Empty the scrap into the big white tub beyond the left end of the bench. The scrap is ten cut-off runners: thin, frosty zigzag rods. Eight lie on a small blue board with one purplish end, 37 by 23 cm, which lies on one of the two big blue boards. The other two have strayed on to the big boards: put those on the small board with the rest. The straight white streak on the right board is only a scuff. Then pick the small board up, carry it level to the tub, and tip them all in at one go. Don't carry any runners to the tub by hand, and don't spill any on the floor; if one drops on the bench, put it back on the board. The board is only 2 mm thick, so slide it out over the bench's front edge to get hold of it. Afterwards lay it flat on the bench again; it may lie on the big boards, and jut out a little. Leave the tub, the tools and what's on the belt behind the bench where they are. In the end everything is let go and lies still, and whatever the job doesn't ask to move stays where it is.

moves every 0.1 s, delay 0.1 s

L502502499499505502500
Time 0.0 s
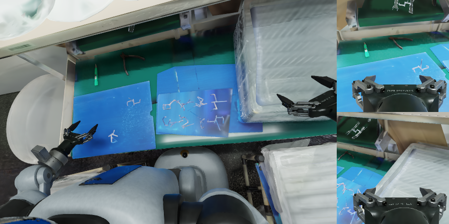C571 R554642299463559571589501545102e561603158 L360679287522559578597494478102e363628140

L503505497499509504500
L502509495498513505490
L503512493496516506490e456475510
L502511494496516507487e453473514
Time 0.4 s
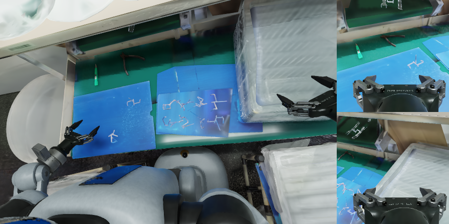C571 R554642299463559571589501545102e561603158 L362681286531562572592499462094e355624142

L503511493497516507492
L503511493497517507489
L503512493497517506492
L503511493497517506489
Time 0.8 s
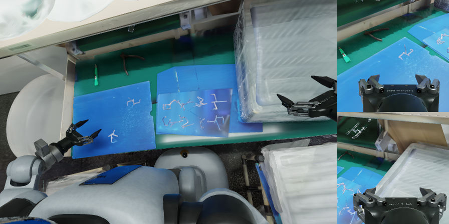C571 R554642299463559571589501545102e561603158 L364684284541568561580505440082e339616148

L502512493496516507493
L502511494497516507490
L503510494497517507493
L503511493497517507489
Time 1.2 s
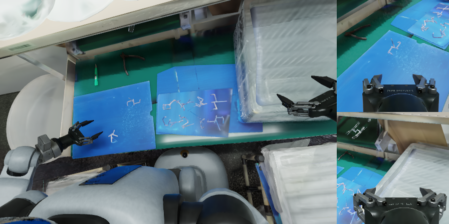C571 R554642299463559571589501545102e561603158 L366688281547575546562509422071e327611157

L504511493497517506492
L504512492496516506489
L503511493496516507493
L504510494497517507489
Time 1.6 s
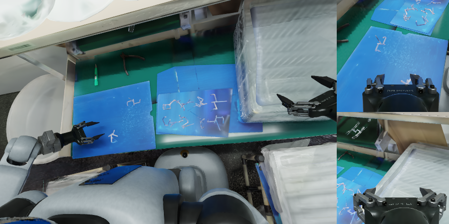C571 R554642299463559571589501545102e561603158 L368692279549581531541510409059e318606169

L504510494497517506492
L504510494497517506489
L503510494497517507493
L503510494497517507490
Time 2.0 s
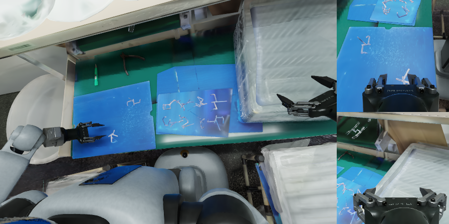C571 R554642299463559571589501545102e561603158 L371696276547587515516508402047e310600183

L504510494497517506493
L503510494497517506489
L502509495498515507492
L501506497499509504495
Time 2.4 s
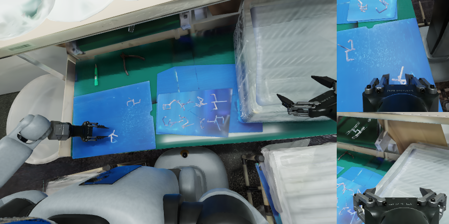C571 R554642299463559571589501545102e561603158 L372700274541591501491505401035e305594198

L502505497498508503492
L502506496498509504493
L502505497499509504495
L502505495498507503500
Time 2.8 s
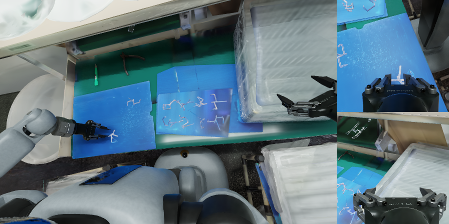C571 R554642299463559571589501545102e561603158 L373702273536593495479502402027e304589209

L502505496498508502500
L502505497499508503500
L500505497499507503500
L501503497499504501500
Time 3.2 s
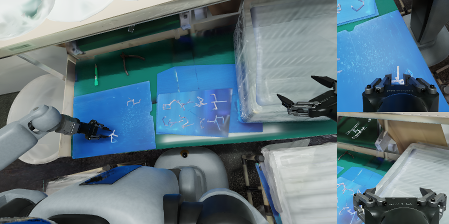C571 R554642299463559571589501545102e561603158 L374703273532594489469500405027e304586216

L500502498
L499501499
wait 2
L502506499500498500500
L504511498500496500500
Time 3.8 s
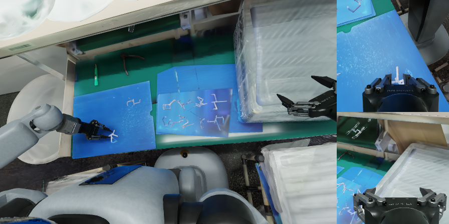C571 R554642299463559571589501545102e561603158 L374704272532594489469500405027e304585219

L505515497499496500500
L505516497
L503514498
L502511498
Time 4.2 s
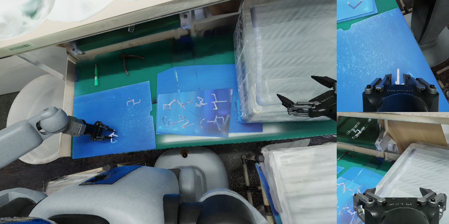C571 R554642299463559571589501545102e561603158 L377710272532594490472499404027e304584223

L501505499500500501473
L500502499500500501473
L501500499500500500483
hold
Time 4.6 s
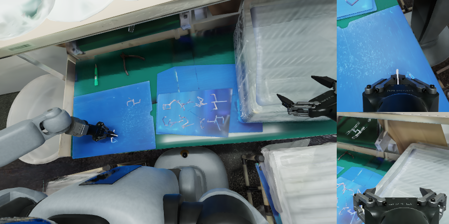C571 R554642299463559571589501545102e561603158 L377712272532594490472499404005e305584225

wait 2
L503488500
L505476501
L509464505
L510458505
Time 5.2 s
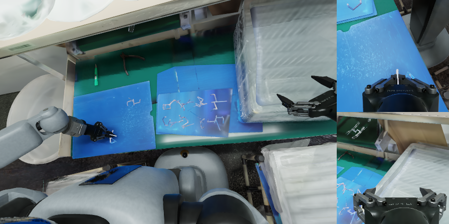C571 R554642299463559571589501545102e561603158 L378704271531594489473498404005e304584221

L508473504
L504490503
hold
hold
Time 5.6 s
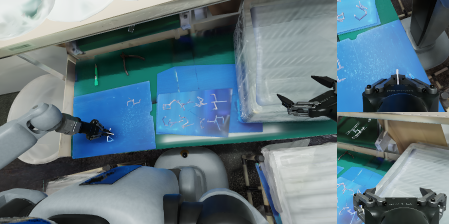C571 R554642299463559571589501545102e561603158 L380697272532594489472499404005e304585218

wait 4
L509500504500497500496
L518501507500494500496
L526502508500493500496
L530502508500492500496
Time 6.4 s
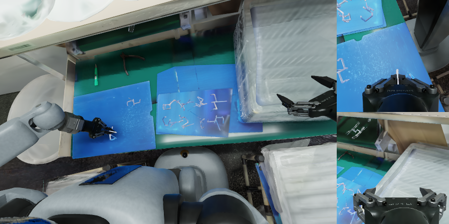C571 R554642299463559571589501545102e561603158 L386697275533594492480499402005e305583224

L532502509500491500496
L533503509500491500496
L533503510500491500496
L533502510500491500496
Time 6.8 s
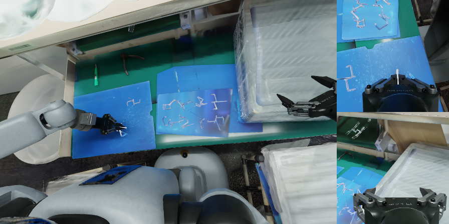C571 R554642299463559571589501545102e561603158 L401698281534594498496499400005e309580241

L532502510500491500496
L532503510500490500496e519497539
L533503510500490500496e522496540
L531503511500491501496
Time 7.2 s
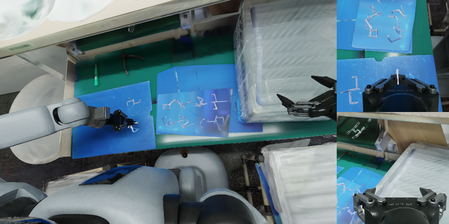C571 R554642299463559571589501545102e561603158 L413698285534594502510499400005e315580254

L532503511500491501496
L531503513500491501496
L532502513500491500496e529498534
L531503514501490500496
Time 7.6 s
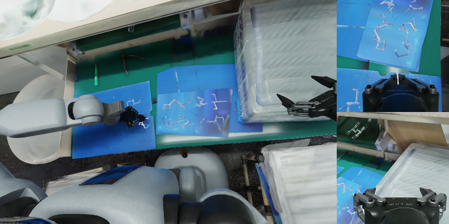C571 R554642299463559571589501545102e561603158 L426699290533594506523498403005e324582268

L531503514501490501496
L532503512500490500496e533501530
L532502514501490500496e536496529
L530503516501490501496
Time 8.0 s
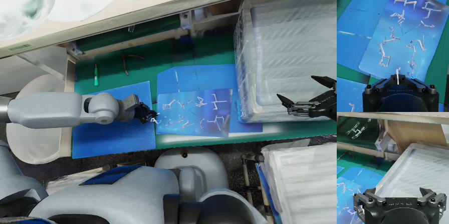C571 R554642299463559571589501545102e561603158 L439700295532594511538498408005e337582280

L530504515501491500496
L528505513500492500496e536495520
L518504508500494500496e532485516
L511506510502496501496
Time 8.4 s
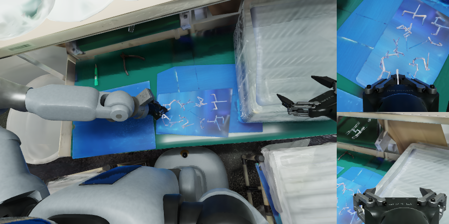C571 R554642299463559571589501545102e561603158 L450700300531594515548498412005e349582288

L507512507501496501496
L508512504500497501496e524492509
L507510504e526485509
L503505506501499501496
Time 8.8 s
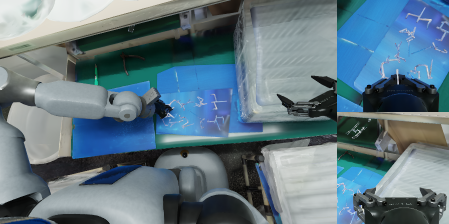C571 R554642299463559571589501545102e561603158 L454704301530594516551499414005e357579292

L499506504
L499506503e510493502
L500508501e512492503
L499506502
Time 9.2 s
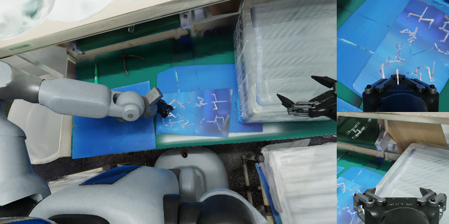C571 R554642299463559571589501545102e561603158 L454706302529594517552499415005e361577294

L499507502
L500507502
L500506500
L500503501500499500519
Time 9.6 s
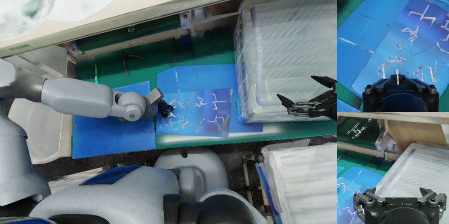C571 R554642299463559571589501545102e561603158 L454708302529594517552499415005e363577294

L500502500500500500519e504497501
L500501501500500500516e504496501
L499501502500500500505
L499501502
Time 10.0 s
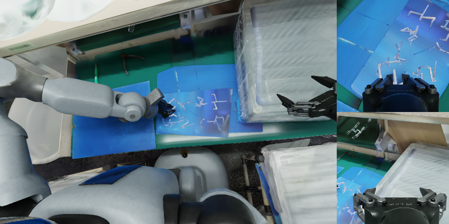C571 R554642299463559571589501545102e561603158 L454709302529594517552499415023e364576294

hold
hold
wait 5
L500491500
L499483500
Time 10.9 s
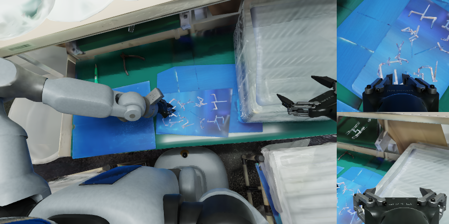C571 R554642299463559571589501545102e561603158 L453708302529594517552499415023e362575294

L493473502
L486471502500502499500
L476478504500503498500
L469487505501504498500e473476483
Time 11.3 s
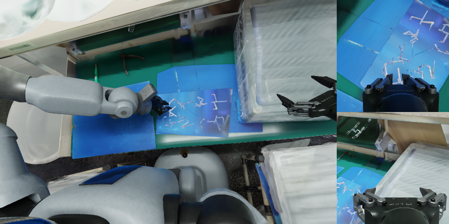C571 R554642299463559571589501545102e561603158 L448698304531593517550498414023e356568289

L464495505501504499500e475479482
L465496506501504499500
L464498506500504498500
L465497507500504498500
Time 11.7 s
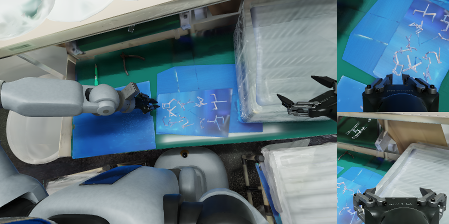C571 R554642299463559571589501545102e561603158 L434697306535593515544498410023e345562281

L464498508500503498500
L465497510501503498500
L464498510501503499500e479491479
L465497510501503498500e480492479
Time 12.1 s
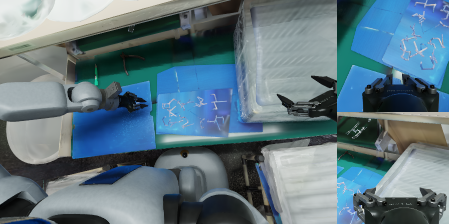C571 R554642299463559571589501545102e561603158 L420696308538592513538498408023e334559272

L464497510501503498500
L463498510501503499500
L464497511501503498500
L464497511501503498500
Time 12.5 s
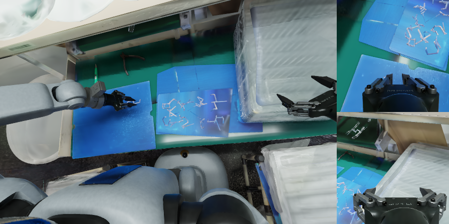C571 R554642299463559571589501545102e561603158 L406695310542590512532497405023e327558264

L463498512502503498500
L464497512502503498500e482505480
L463499511501503499500e483507481
L468499511501503498500
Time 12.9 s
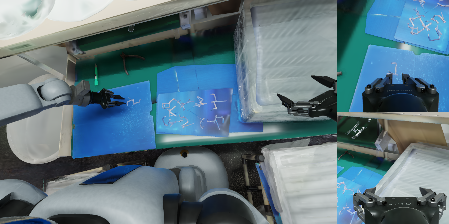C571 R554642299463559571589501545102e561603158 L391695312545589510526498404023e322558257

L478499509
L486506509501502499500
L493511507501503499500
L493514506501503499500
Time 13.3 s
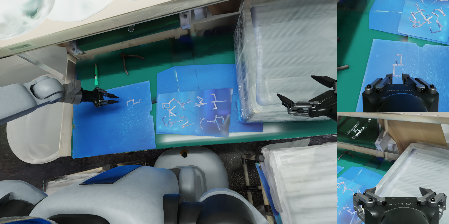C571 R554642299463559571589501545102e561603158 L385697315547588510523499403023e320561255

L495511505
L497506504
L501505502
L504505502500501499500
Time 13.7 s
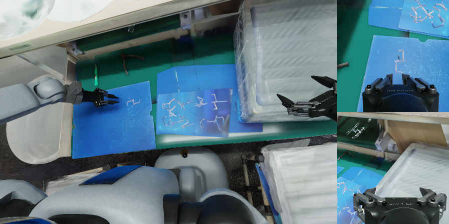C571 R554642299463559571589501545102e561603158 L384700316548587509521499402023e321563258

L504505502
L503504502
L503504502
L503505502501501500500
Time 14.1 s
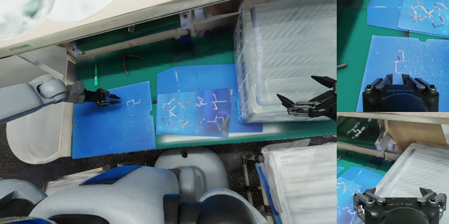C571 R554642299463559571589501545102e561603158 L385703316548587508520498402023e321564260

L503504502
L502502502
L501500502
L501499502
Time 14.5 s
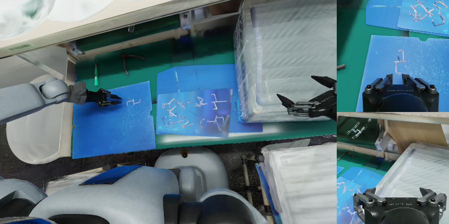C571 R554642299463559571589501545102e561603158 L385704316548587508519499402023e322565261

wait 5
L506506501
L510513502
L514522502
L515527503
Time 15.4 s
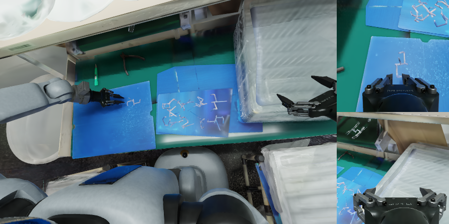C571 R554642299463559571589501545102e561603158 L389708318548587509519500402023e324568265

L512521502
L507515501
L503507502500500499477
L501503500499501499477
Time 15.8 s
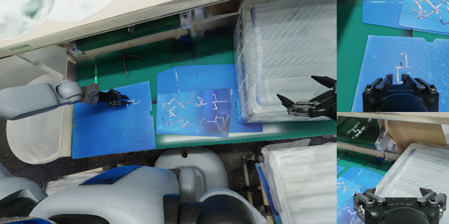C571 R554642299463559571589501545102e561603158 L393714319549587509519499402014e327572270

L498502500499500500486
hold
hold
hold
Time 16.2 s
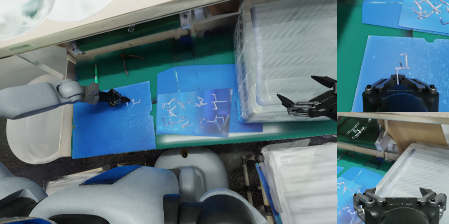C571 R554642299463559571589501545102e561603158 L393715319549587508518499402005e327571269

L501489498
L504477498
L509463498
L511458496
L508474496e491490485
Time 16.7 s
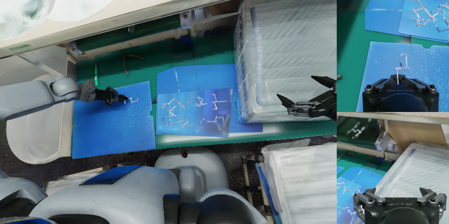C571 R554642299463559571589501545102e561603158 L395703319548587508519499402005e325567266

L504491497e494500493
L501500497
L501500498
L501500498
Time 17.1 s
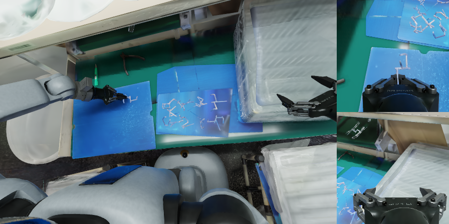C571 R554642299463559571589501545102e561603158 L396701318549587508519499402005e324565263

L501499498
hold
hold
hold
hold
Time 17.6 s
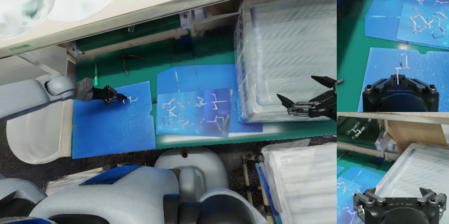C571 R554642299463559571589501545102e561603158 L396700318549587508519499402005e324565264

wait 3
L509501498
L519501495500501500496
L530501491500502500496
L534502489500502500496
L537502488
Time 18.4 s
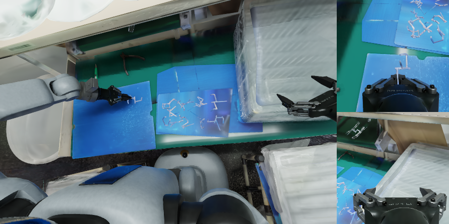C571 R554642299463559571589501545102e561603158 L405701316548587508517499401005e327565267

L537502488500502500496
L536502488500503500496
L536502488e512510514
L536503489499502499496e511511513
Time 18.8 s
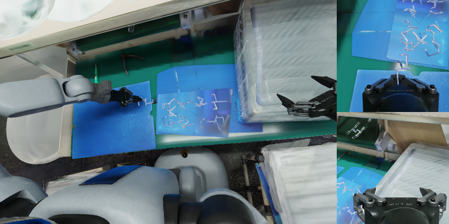C571 R554642299463559571589501545102e561603158 L421701312548587506514499401005e334566274

L537502488
L536502490500502500496
L536502489
L536502489500502499496
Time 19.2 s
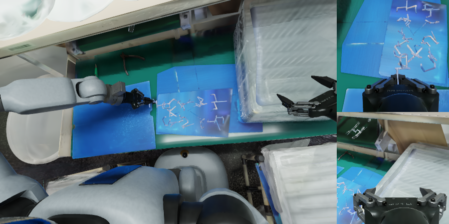C571 R554642299463559571589501545102e561603158 L434702309549587506512499401005e339569280

L536502488500503499496
L535502489
L536501489499502500496
L535502489e519514513
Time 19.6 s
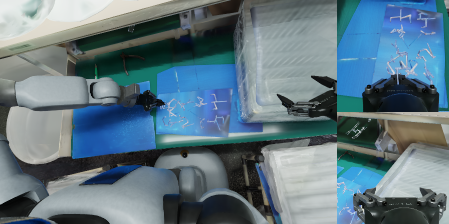C571 R554642299463559571589501545102e561603158 L448702305549587503509499400005e348572286

L535502492500501500496e520515512
L535502492500501499496
L536502492500502499496
L535503492
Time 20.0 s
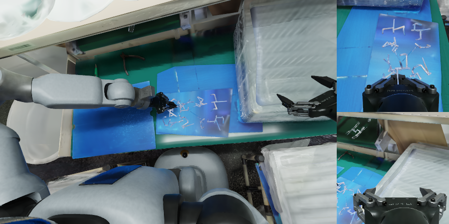C571 R554642299463559571589501545102e561603158 L462703302549587502506499400005e357577292

L535502492500501500496
L534502492500502500496e532505510
L531503494e529504508
L521502498
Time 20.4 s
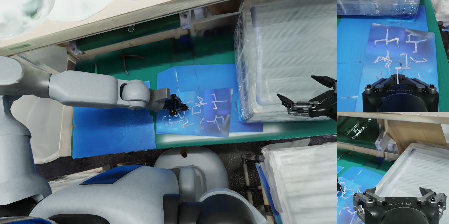C571 R554642299463559571589501545102e561603158 L476704298549587501504499400005e367580296

L515506498
L513509499500500500496
L513510497
L511508500
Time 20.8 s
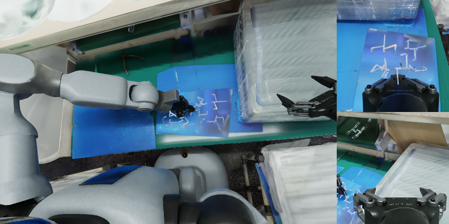C571 R554642299463559571589501545102e561603158 L481707297549587500503499400005e373582297

L507505500
L504505501
L502506501
L502507500
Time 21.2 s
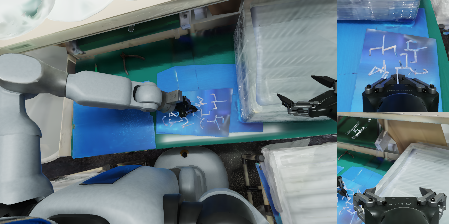C571 R554642299463559571589501545102e561603158 L483708297549587500503498400005e375584298

L501507501
L502507501
L502507501
L501505501
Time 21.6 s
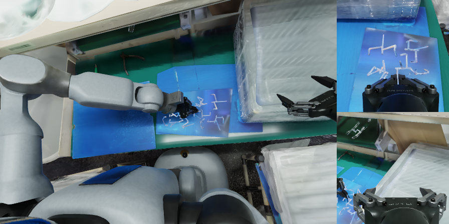C571 R554642299463559571589501545102e561603158 L484711297549587500503498400005e376586298

L500503501501500500519
L501502502501500500519
L501502500500500500516
L501501500500500500505
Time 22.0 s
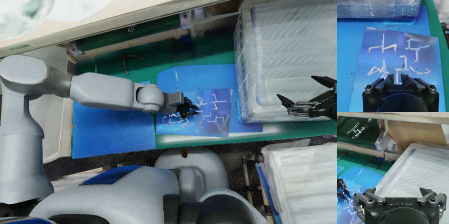C571 R554642299463559571589501545102e561603158 L484711297549587501503499400022e376586298

hold
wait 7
L500492500
L500484500
L500474506500495499500
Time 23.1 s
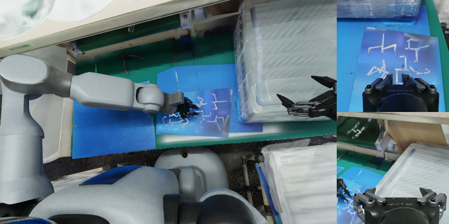C571 R554642299463559571589501545102e561603158 L483709297549587501503499400022e375585298

L499471510500490499500
L498480515500486499496
L499490516500483499500
L497499517500482500494e500502500
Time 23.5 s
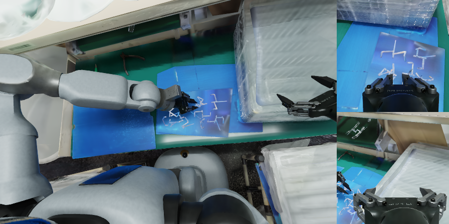C571 R554642299463559571589501545102e561603158 L482702305549587512524500403020e371583297

L498502515500482499495e504502501
L497502518501482499494
L496503517500482500500
L498502516500482499495
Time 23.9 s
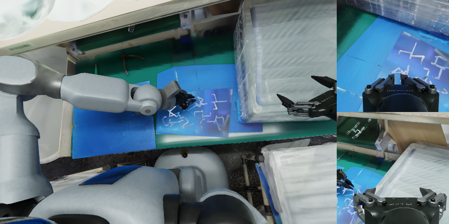C571 R554642299463559571589501545102e561603158 L480703312544586525549500413013e372586297

L499501518500482499500
L498503518500482499500
L499501520500482499500e511505502
L498503519500482499500e514503502
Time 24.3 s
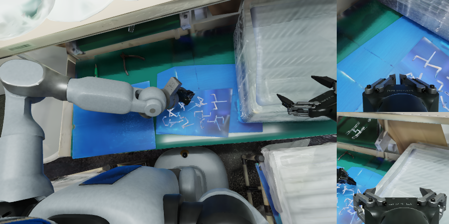C571 R554642299463559571589501545102e561603158 L479704319537586535571499430010e373591298

L498501522501482500500
L496506521501481500490
L499508521501481499490
L499506512500489499500e512502501
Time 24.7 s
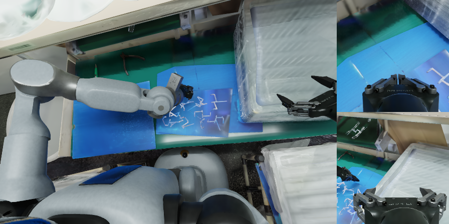C571 R554642299463559571589501545102e561603158 L477706328526585545587500451000e378594298

L501508505500497499500e510496501
L499511504
L499513502500499500500
L500511501
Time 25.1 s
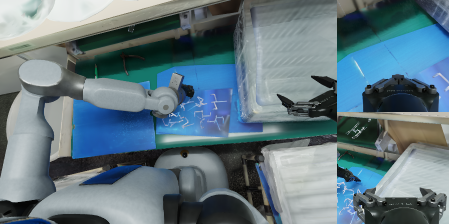C571 R554642299463559571589501545102e561603158 L476711329525585546589499454000e382595299

L501508501
L500507501e508497501
L501504501e508494501
L500502502
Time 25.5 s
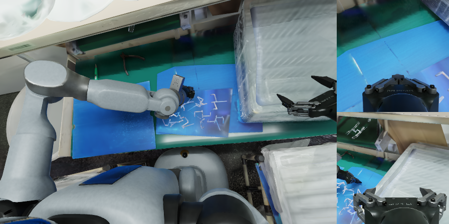C571 R554642299463559571589501545102e561603158 L477714329525585546589499454000e383596299

L500503502
L501505501
L501506500
L500503500
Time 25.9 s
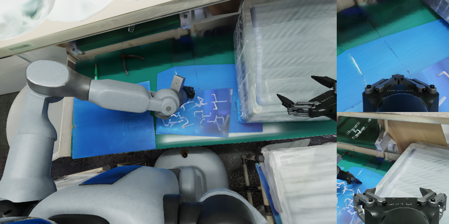C571 R554642299463559571589501545102e561603158 L477715330525585547589499454000e384596299

L499502499
L499502499
L499502499
L499502499
L499502499
L499502499
L499502499
L499502498
L499502498
L499502499
L499502499
L499502498
L498502494
L497502490
L496502485
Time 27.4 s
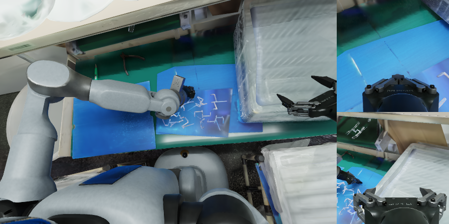C571 R554642299463559571589501545102e561603158 L477715329525584547589499455000e384597299

L495502482
L495502481
L496502480
L496502480e504497500
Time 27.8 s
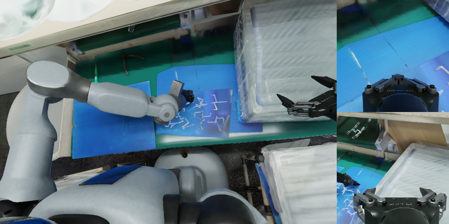C571 R554642299463559571589501545102e561603158 L475715324525584547589499455000e384597299

L496502480e504497500
L495502480
L495502479
L495502480
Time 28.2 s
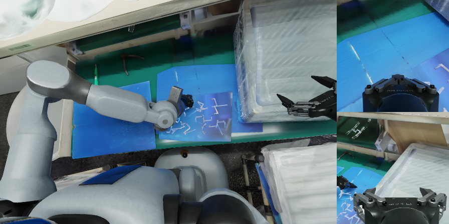C571 R554642299463559571589501545102e561603158 L474715318525584547589499455000e384596299

L496502480
L496502480
L496502480
L496502479
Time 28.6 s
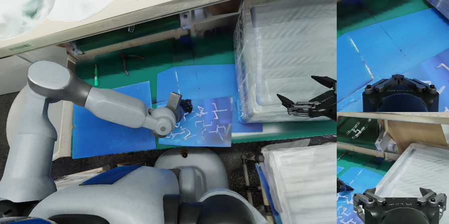C571 R554642299463559571589501545102e561603158 L473715312525584547589499455000e384597299

L496502479
L496502479
L496502480
L496502480
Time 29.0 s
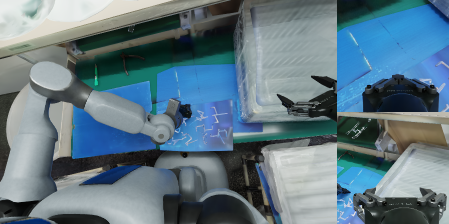C571 R554642299463559571589501545102e561603158 L472715306525584547589499455000e385598299

L495502480
L497497488
L499492497
L500478502
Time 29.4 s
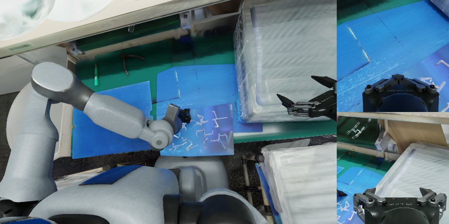C571 R554642299463559571589501545102e561603158 L471715302525585546589499454000e385597299

L502466503
L503475501
L503490499
L500498499
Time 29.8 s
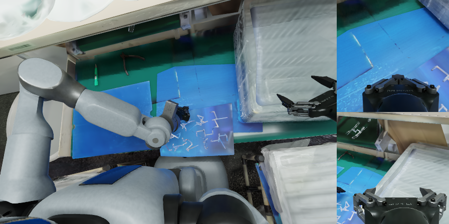C571 R554642299463559571589501545102e561603158 L471707303525585546589499454000e383592299

L501498500
L501498500
L501498500
L501498500
L501498501
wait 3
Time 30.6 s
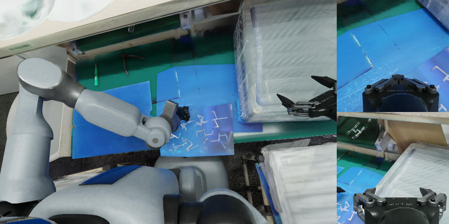C571 R554642299463559571589501545102e561603158 L471706303525585546589499454000e382592299

hold
L494495495
L489491490
L483488483498499498514
L479486479497499496506
L475486476497500494505
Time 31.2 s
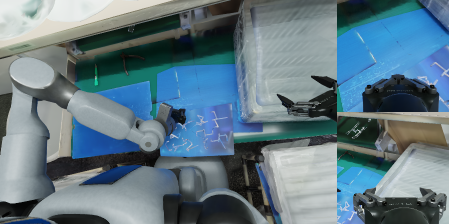C571 R554642299463559571589501545102e561603158 L465702298526585545590496456007e376589298

L476488473496501493500
L474490472495500492500
L475489473494500491500
L474491472494500491506e459484486
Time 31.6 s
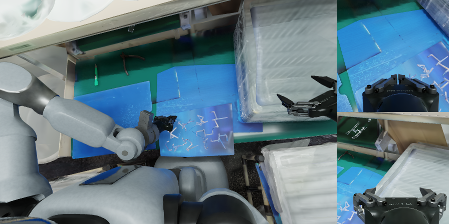C571 R554642299463559571589501545102e561603158 L456697287537584541588482457004e360586293

L475491474494499490506e460483483
L474492473493500490508
L473492474493499490505
L474492474494499490507
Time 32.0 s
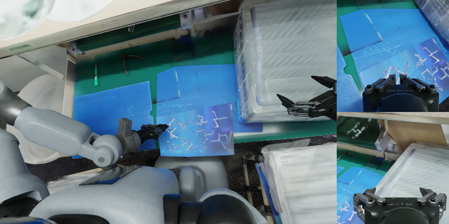C571 R554642299463559571589501545102e561603158 L446693277549580535585466460012e341581282

L474492473494499490505
L473493474493499490507
L474492475493499490505
L474492476494499490507
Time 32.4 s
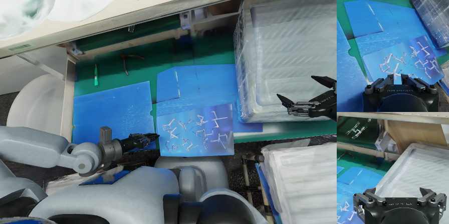C571 R554642299463559571589501545102e561603158 L437690267561574529578450463020e322576262

L474492476494498490500
L474495476493497488506
L474498476493496487500
L477509480493493487505e486503463
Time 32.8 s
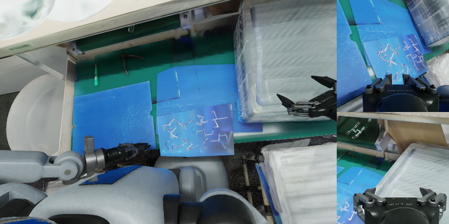C571 R554642299463559571589501545102e561603158 L428686256573563524568433471027e309574238

L483515482492492487500e486521467
L490522486492490486500
L496528488493489487500
L500531492494487487500
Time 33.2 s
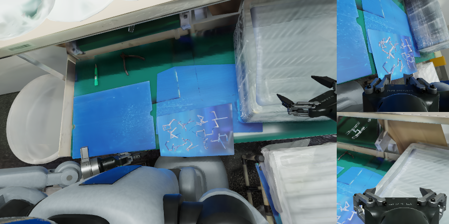C571 R554642299463559571589501545102e561603158 L426692249583549528554417485030e307586215

L502531496494486487500
L503531498494486487500
L503530496494488489500
L501523494496493494500
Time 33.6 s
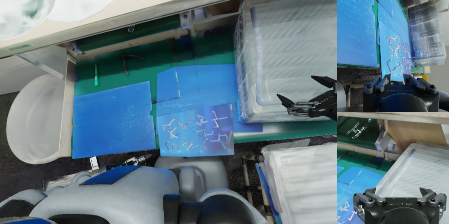C571 R554642299463559571589501545102e561603158 L429703247584535541538407501030e313609180

L501518495497494494500
L503516496497494493500
L503518493496494494500
L501514496497495495500
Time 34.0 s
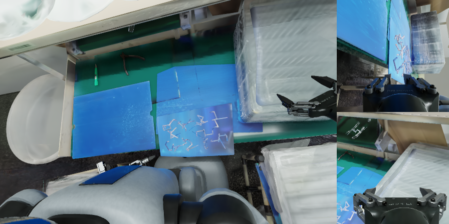C571 R554642299463559571589501545102e561603158 L430708246584529546529405507030e319617172

L500509497498497497500
L500508497498498498500e509508490
L501507498498497497500e510508490
L501508497499497497500
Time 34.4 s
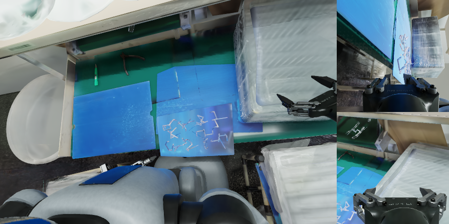C571 R554642299463559571589501545102e561603158 L431711245583526549524403510030e323622169

L500508496499498497500
L500507497499498498500
L501507497498498498500
L501504498
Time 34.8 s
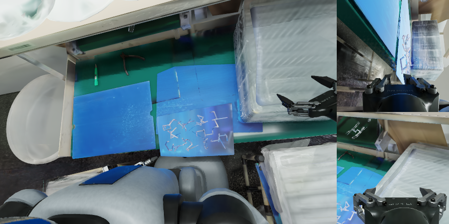C571 R554642299463559571589501545102e561603158 L432713244582523552520403512030e326624167

L500503499
hold
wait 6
L504500502501500498500
L508500504502500496500
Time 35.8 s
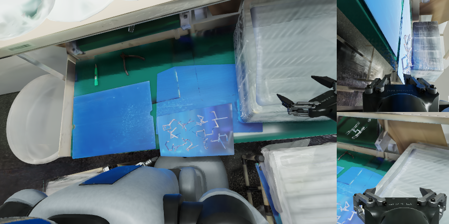C571 R554642299463559571589501545102e561603158 L432714245583522552518402512030e328627167

L512502506504500494500
L513503508505500492500
L514504509505500492500
L514506509505500493500
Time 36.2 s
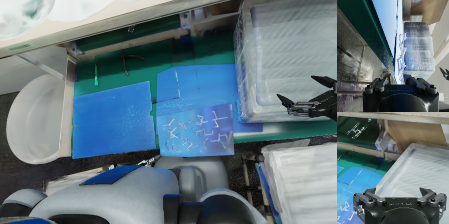C571 R554642299463559571589501545102e561603158 L438713248584509553507400505030e333635167

L513505507504500493500
L512505506503500494500
L506504503502500497470
L501503501501500499470
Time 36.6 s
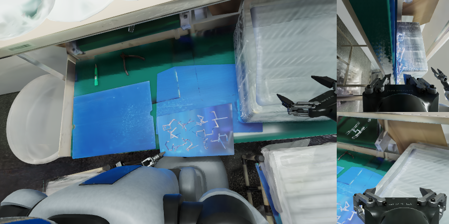C571 R554642299463559571589501545102e561603158 L443714251584499554499400500020e339643169

L499502499500500500481
hold
hold
hold
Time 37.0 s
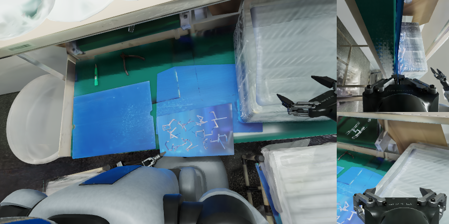C571 R554642299463559571589501545102e561603158 L442715251584499554498400500002e339644169

L500495501
L499491502
L497483505
L496478507
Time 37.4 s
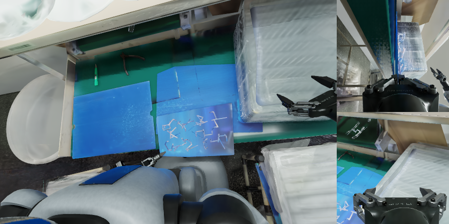C571 R554642299463559571589501545102e561603158 L442712252584499554499400500002e338642169

L495474510
L494474512
L496483508e496492496
L500492503e501497495
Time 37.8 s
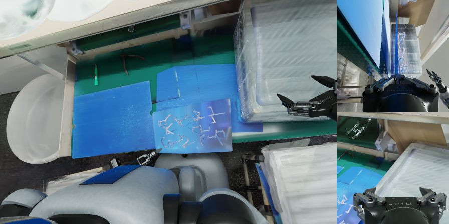C571 R554642299463559571589501545102e561603158 L439704255584499554499400500002e334638169

L501498499
hold
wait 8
L490496500500497500498
L480492500500494500498
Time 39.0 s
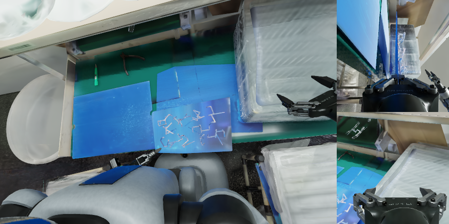C571 R554642299463559571589501545102e561603158 L438703255583499555499400500002e334635167

L471490499500491500498
L468487499500489500498
L473490498499491500498
L473490498500491500498
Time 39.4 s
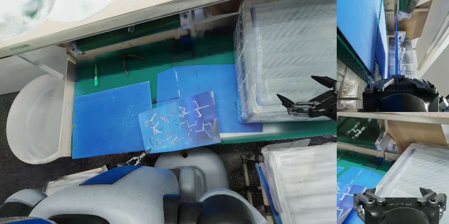C571 R554642299463559571589501545102e561603158 L425698254574499567499400500002e332626161

L468489500500489500498e502479482
L468490499499489500498e504479481
L467489500500488500498
L466489500500488500498
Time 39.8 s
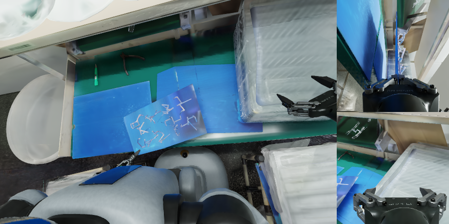C571 R554642299463559571589501545102e561603158 L411694253562499578499400499002e333619155

L468491499500488500498
L467492500500488500498
L465492500500487500498
L466493500500488500498
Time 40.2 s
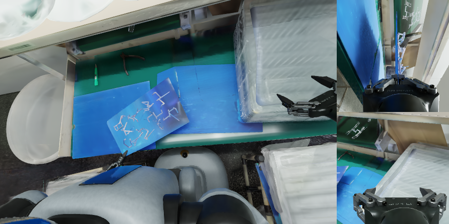C571 R554642299463559571589501545102e561603158 L399690253550499587499400499002e335613150

L467493500499488500498
L464493501499487500498e515487482
L466493501500488500498e517490482
L465494501500487500498
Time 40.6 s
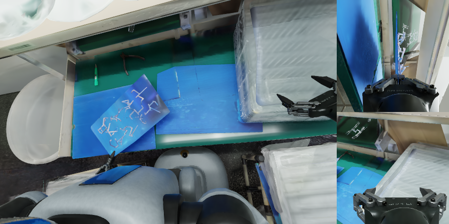C571 R554642299463559571589501545102e561603158 L385687252534499594499400499003e339607145

L464494502500486500498
L466495500500487500498
L466495501500487500498
L463496502500486500498
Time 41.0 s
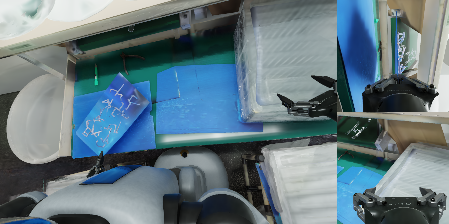C571 R554642299463559571589501545102e561603158 L370685253515499599499400499003e345604140

L467496501500487500498
L467496501500487500498e520499487
L464496501500486500498e522500487
L466497502500487500498
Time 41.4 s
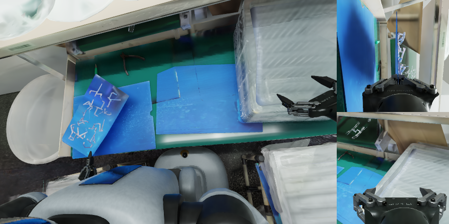C571 R554642299463559571589501545102e561603158 L354683252493499600499400499003e352603135

L466497502500487500498
L464497502500486500498
L467497502500488500498
L467497503500488500498
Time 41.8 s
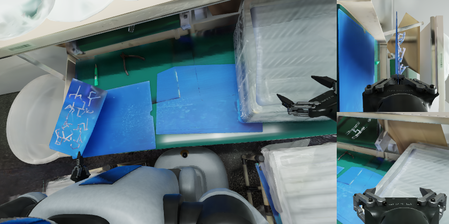C571 R554642299463559571589501545102e561603158 L342682252478499597500400499003e358604133

L465496504500487500498e519508493
L467496505500487500498e519510494
L466496507501487500498
L465496509501488500498
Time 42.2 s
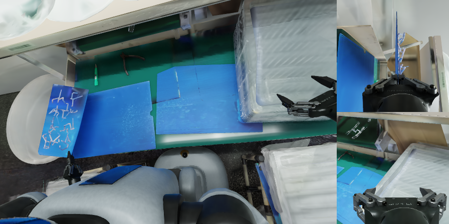C571 R554642299463559571589501545102e561603158 L328681253460500592500400500003e363607131

L466496509501488500498
L467496510501489500498
L466497512500489500498
L467496512500489500498
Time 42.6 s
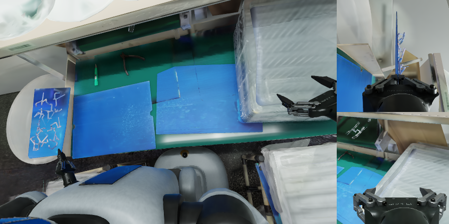C571 R554642299463559571589501545102e561603158 L313680256445500584500400500003e365613133

L469496514501490500498e494518508
L468497516501490500498e492520511
L469498517501492500498
L470498518501492499498
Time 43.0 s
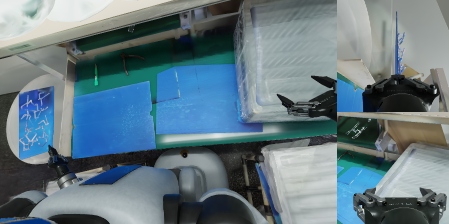C571 R554642299463559571589501545102e561603158 L300679261434499575500400499003e363620136

L469499519500492500498
L471499519500492500498
L471500520500493500498
L471501522500494500498
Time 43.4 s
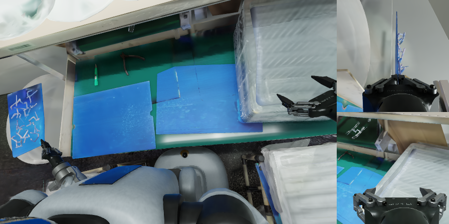C571 R554642299463559571589501545102e561603158 L288679268426499568500400499003e361630142

L472500522500494500498e500529519
L472501522500494500498e504530521
L472501522501494500498
L473501522500495500498
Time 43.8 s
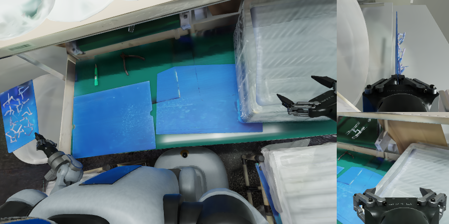C571 R554642299463559571589501545102e561603158 L277678277421499562501400499003e359640150

L474502522500495500498
L476501520500495500498e503525524
L480502517500496499498e508524522
L483503512500496499498
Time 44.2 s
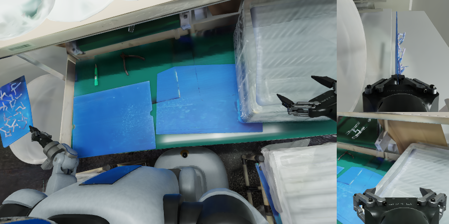C571 R554642299463559571589501545102e561603158 L268678285418499557501400499003e356647159

L488502508
L491502507
L492503507500498500498e511514511
L492502507e515517513
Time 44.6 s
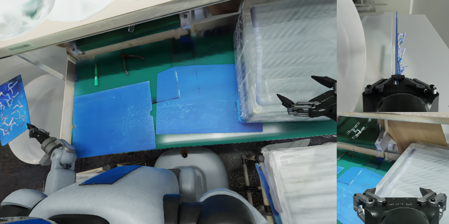C571 R554642299463559571589501545102e561603158 L264678288416498555502400499003e357652164

L493503505
L493502503
L495501504500499499498
L495501504e511511510
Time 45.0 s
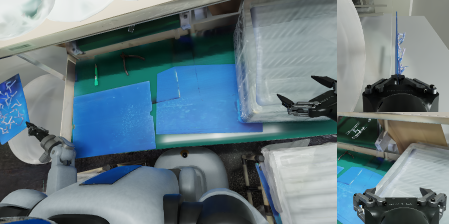C571 R554642299463559571589501545102e561603158 L262678290416499554501400499003e360656167

L495501505500499500498e514513511
L495503502
L497502501
L498502500
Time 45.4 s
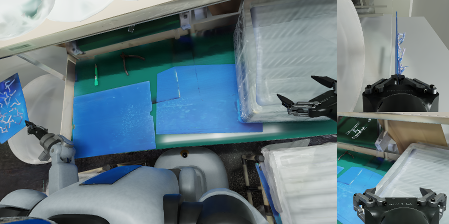C571 R554642299463559571589501545102e561603158 L260678291415498553501400499003e362658170

hold
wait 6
L499501501497499496498
L499502501495499493498
L499498503494501490498
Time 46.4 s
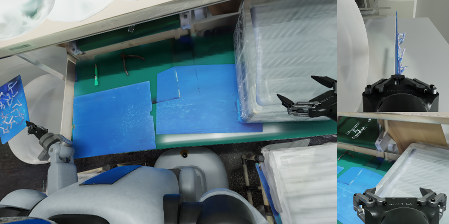C571 R554642299463559571589501545102e561603158 L259680291415505552495400503003e361657170

L498501502492501487498e494496498
L498498503491500487498e495499502
L499498503492500486498
L498496505492500487498
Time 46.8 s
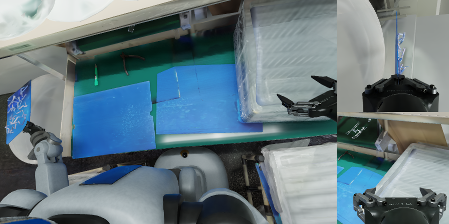C571 R554642299463559571589501545102e561603158 L258683292419530550474405515003e356655170

L497498503491500487498e483496511
L499501503491501486498e487501515
L497500503492500486498
L496498504492500487498
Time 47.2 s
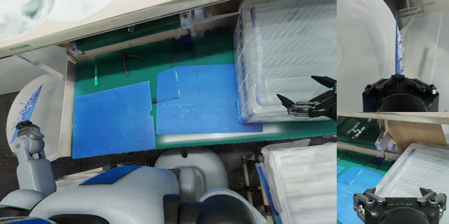C571 R554642299463559571589501545102e561603158 L258684292428553545455415527003e347653175

L496501503491500486498e478495523
L496503502491499486498e482499527
L495503502492499486498
L495502502493500489498
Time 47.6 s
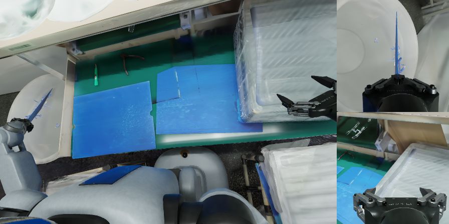C571 R554642299463559571589501545102e561603158 L256685294442573536437432538002e336649183

L496503500494500491498
L499505499496500494498e496501513
L499503499e503506508
L502503500
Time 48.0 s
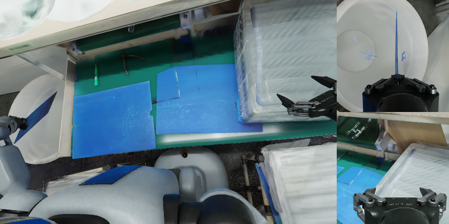C571 R554642299463559571589501545102e561603158 L256685294447578533433438540002e332647188

L501502500
L501502500
hold
hold
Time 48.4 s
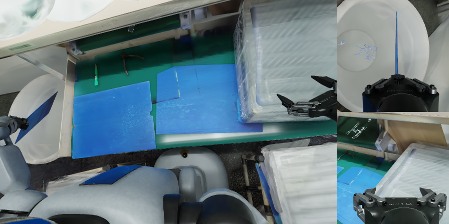C571 R554642299463559571589501545102e561603158 L256685294447578533433438540002e332647188

hold
hold
hold
hold
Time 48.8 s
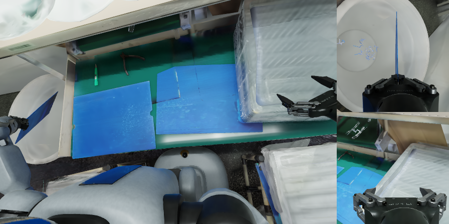C571 R554642299463559571589501545102e561603158 L256686294447578533433438540002e332647188

hold
hold
hold
L503499498503500504498
L505497496506500508498
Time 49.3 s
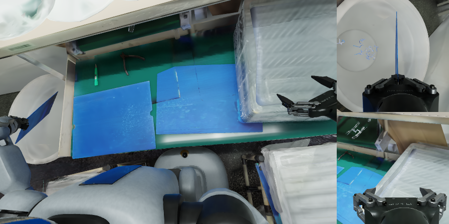C571 R554642299463559571589501545102e561603158 L256685294446577534434436539003e336650186

L511497493508501512498
L511492494511502516498e553529477
L515494493511502516498e561529478
L515493493512501515498
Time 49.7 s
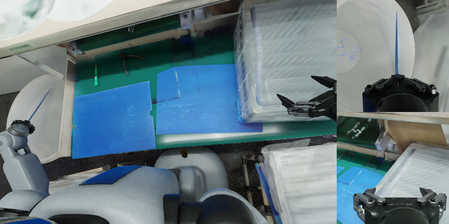C571 R554642299463559571589501545102e561603158 L260685291432559544450419531003e352657179

L513490494512502516498
L514495492511502515498
L514495491511502515498
L514495490511502515498
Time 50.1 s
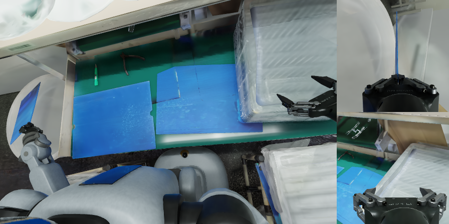C571 R554642299463559571589501545102e561603158 L265681289422533554472406517003e372661170

L517498485510502515498e523489473
L520499481510502515498e515484470
L524502476507504512498
L526504474505505508498
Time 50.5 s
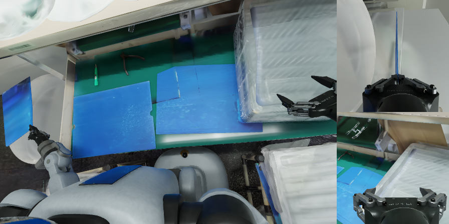C571 R554642299463559571589501545102e561603158 L275678282421506561495400502003e382656160

L522501475505504506498e506479472
L522500476503504504498e496473469
L524501475500505502498
L525499475500505501498
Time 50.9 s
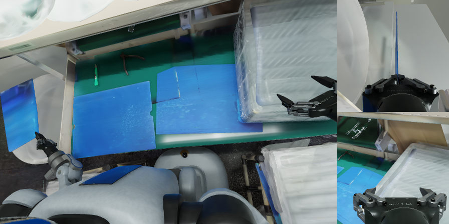C571 R554642299463559571589501545102e561603158 L283679273424500565500400499003e385648150

L526497476500505501498e497467471
L526498476500506500498e490462470
L526499478500507500498
L528500479500507500498
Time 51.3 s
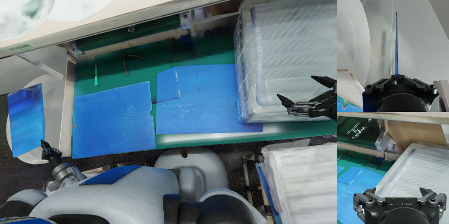C571 R554642299463559571589501545102e561603158 L294679264430499571500400499003e386636140

L530501479500507500498e491465481
L529501481499506500498e483464482
L531503485499508501498
L534503486500509500498
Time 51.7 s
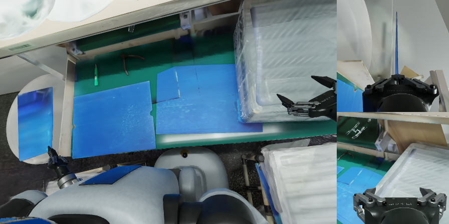C571 R554642299463559571589501545102e561603158 L307679258438498578500400498003e383623133

L531506485499508500498e484474492
L531507486499508500498e476475494
L534507490499509500498
L533508490499509500498
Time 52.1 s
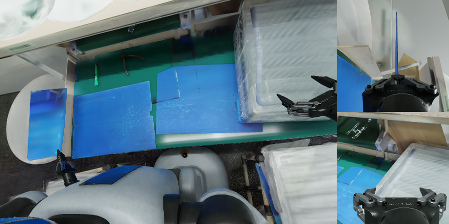C571 R554642299463559571589501545102e561603158 L320681253448499585500400499003e378615130

L533508492500509500498e478486501
L534509493500509500498e471487503
L534510495499509500498
L534509495499510500498
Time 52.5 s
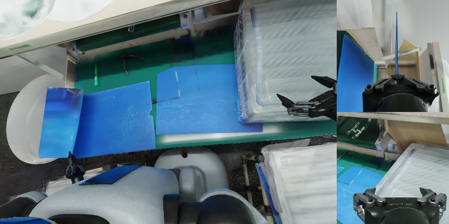C571 R554642299463559571589501545102e561603158 L334684252459498591500400498003e371611130

L534508496499510500498
L532509495499509500498e483497505
L533509495500509500498e482500506
L534511496500510500498
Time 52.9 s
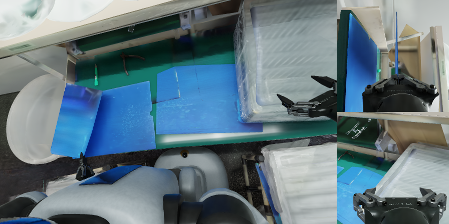C571 R554642299463559571589501545102e561603158 L348687251472499596500400498003e367611131

L530510497500508500498
L529510497500507500498
L532511497500508500498
L526509498500506500498
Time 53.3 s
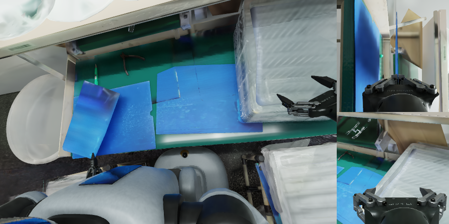C571 R554642299463559571589501545102e561603158 L362692250484499599499400499003e365613133

L525510498500506500498
L530512498500507500498e495510505
L522510498500505500498
L522511498500505500498
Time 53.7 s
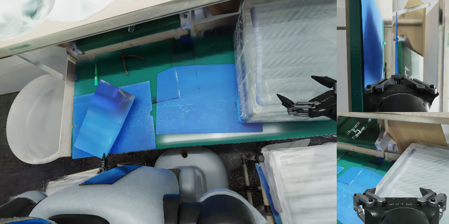C571 R554642299463559571589501545102e561603158 L372696250492499600499400499003e364617134

L527514497500506501498
L532517497500506500498
L531517497500506500498
L529518497500506500498
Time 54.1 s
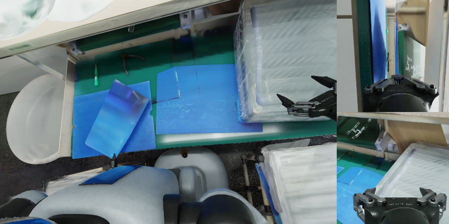C571 R554642299463559571589501545102e561603158 L384702250500499600499400499003e365622136

L523517497500504500498
L516512498500503500498
L511511499
L508511499
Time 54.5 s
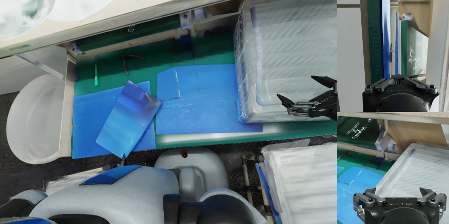C571 R554642299463559571589501545102e561603158 L391708249505499600499400499003e366627138

L508511499500501501498e497510507
L507509498e494508507
L503505499
L502504499
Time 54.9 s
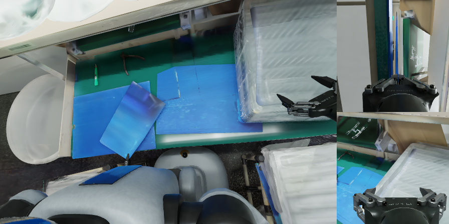C571 R554642299463559571589501545102e561603158 L394711249506499600500400499003e366630140

L501505500
L502505500
L502505500
L502505499
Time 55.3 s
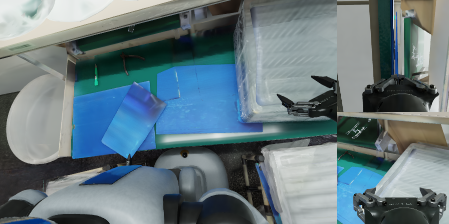C571 R554642299463559571589501545102e561603158 L395713249506499600500400499003e367632141

L502504499e496505505
L502502499e495503504
hold
hold
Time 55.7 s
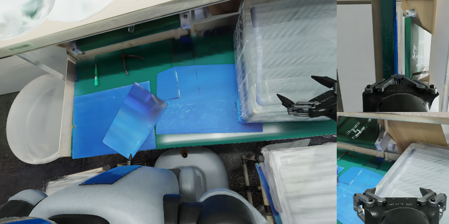C571 R554642299463559571589501545102e561603158 L396714249506499600500400499003e366633142

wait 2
L499500500500501500524
L499500500500501500524
L500500500500500500519
L500500501500500499506
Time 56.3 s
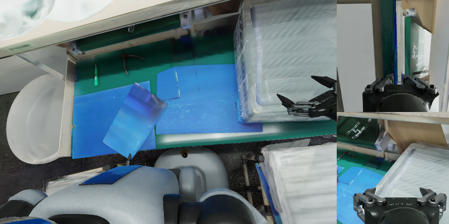C571 R554642299463559571589501545102e561603158 L395714249507499600500400499024e365633142

hold
hold
hold
L499500492
L499500485
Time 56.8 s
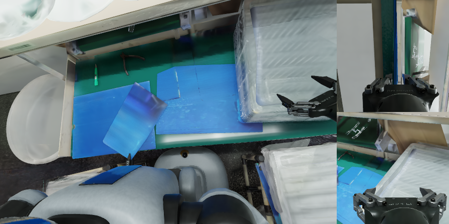C571 R554642299463559571589501545102e561603158 L395714249507498600499400498025e366633142

L498502476
L498502473
L498493475
L498484479
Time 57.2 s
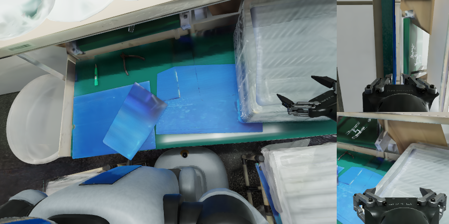C571 R554642299463559571589501545102e561603158 L395713239507499600499400499025e365629140

L499473485
L499468491
L500478496
L500492500e503493496
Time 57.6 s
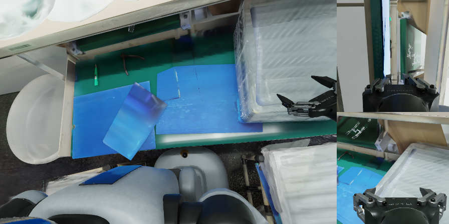C571 R554642299463559571589501545102e561603158 L395704234507499600499400499025e364621136

L500498502e504498498
hold
hold
hold
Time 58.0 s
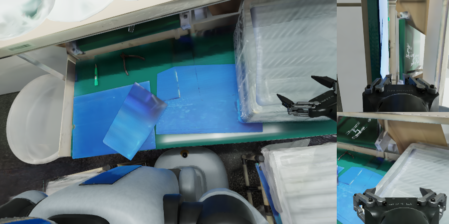C571 R554642299463559571589501545102e561603158 L395703235507499600499400499025e364620136

hold
hold
hold
hold
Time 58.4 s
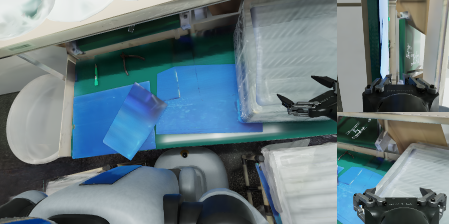C571 R554642299463559571589501545102e561603158 L395703235507499600499400499025e364620135

hold
hold
hold
hold
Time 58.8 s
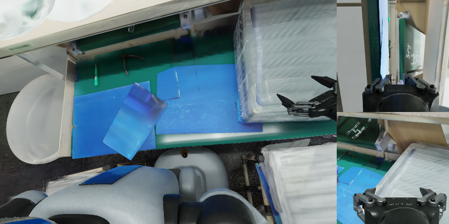C571 R554642299463559571589501545102e561603158 L395703235507499600499400499025e364620135

hold
hold
hold
hold
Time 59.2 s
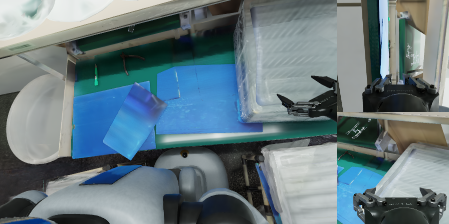C571 R554642299463559571589501545102e561603158 L395703235507499600499400499025e364620135

done
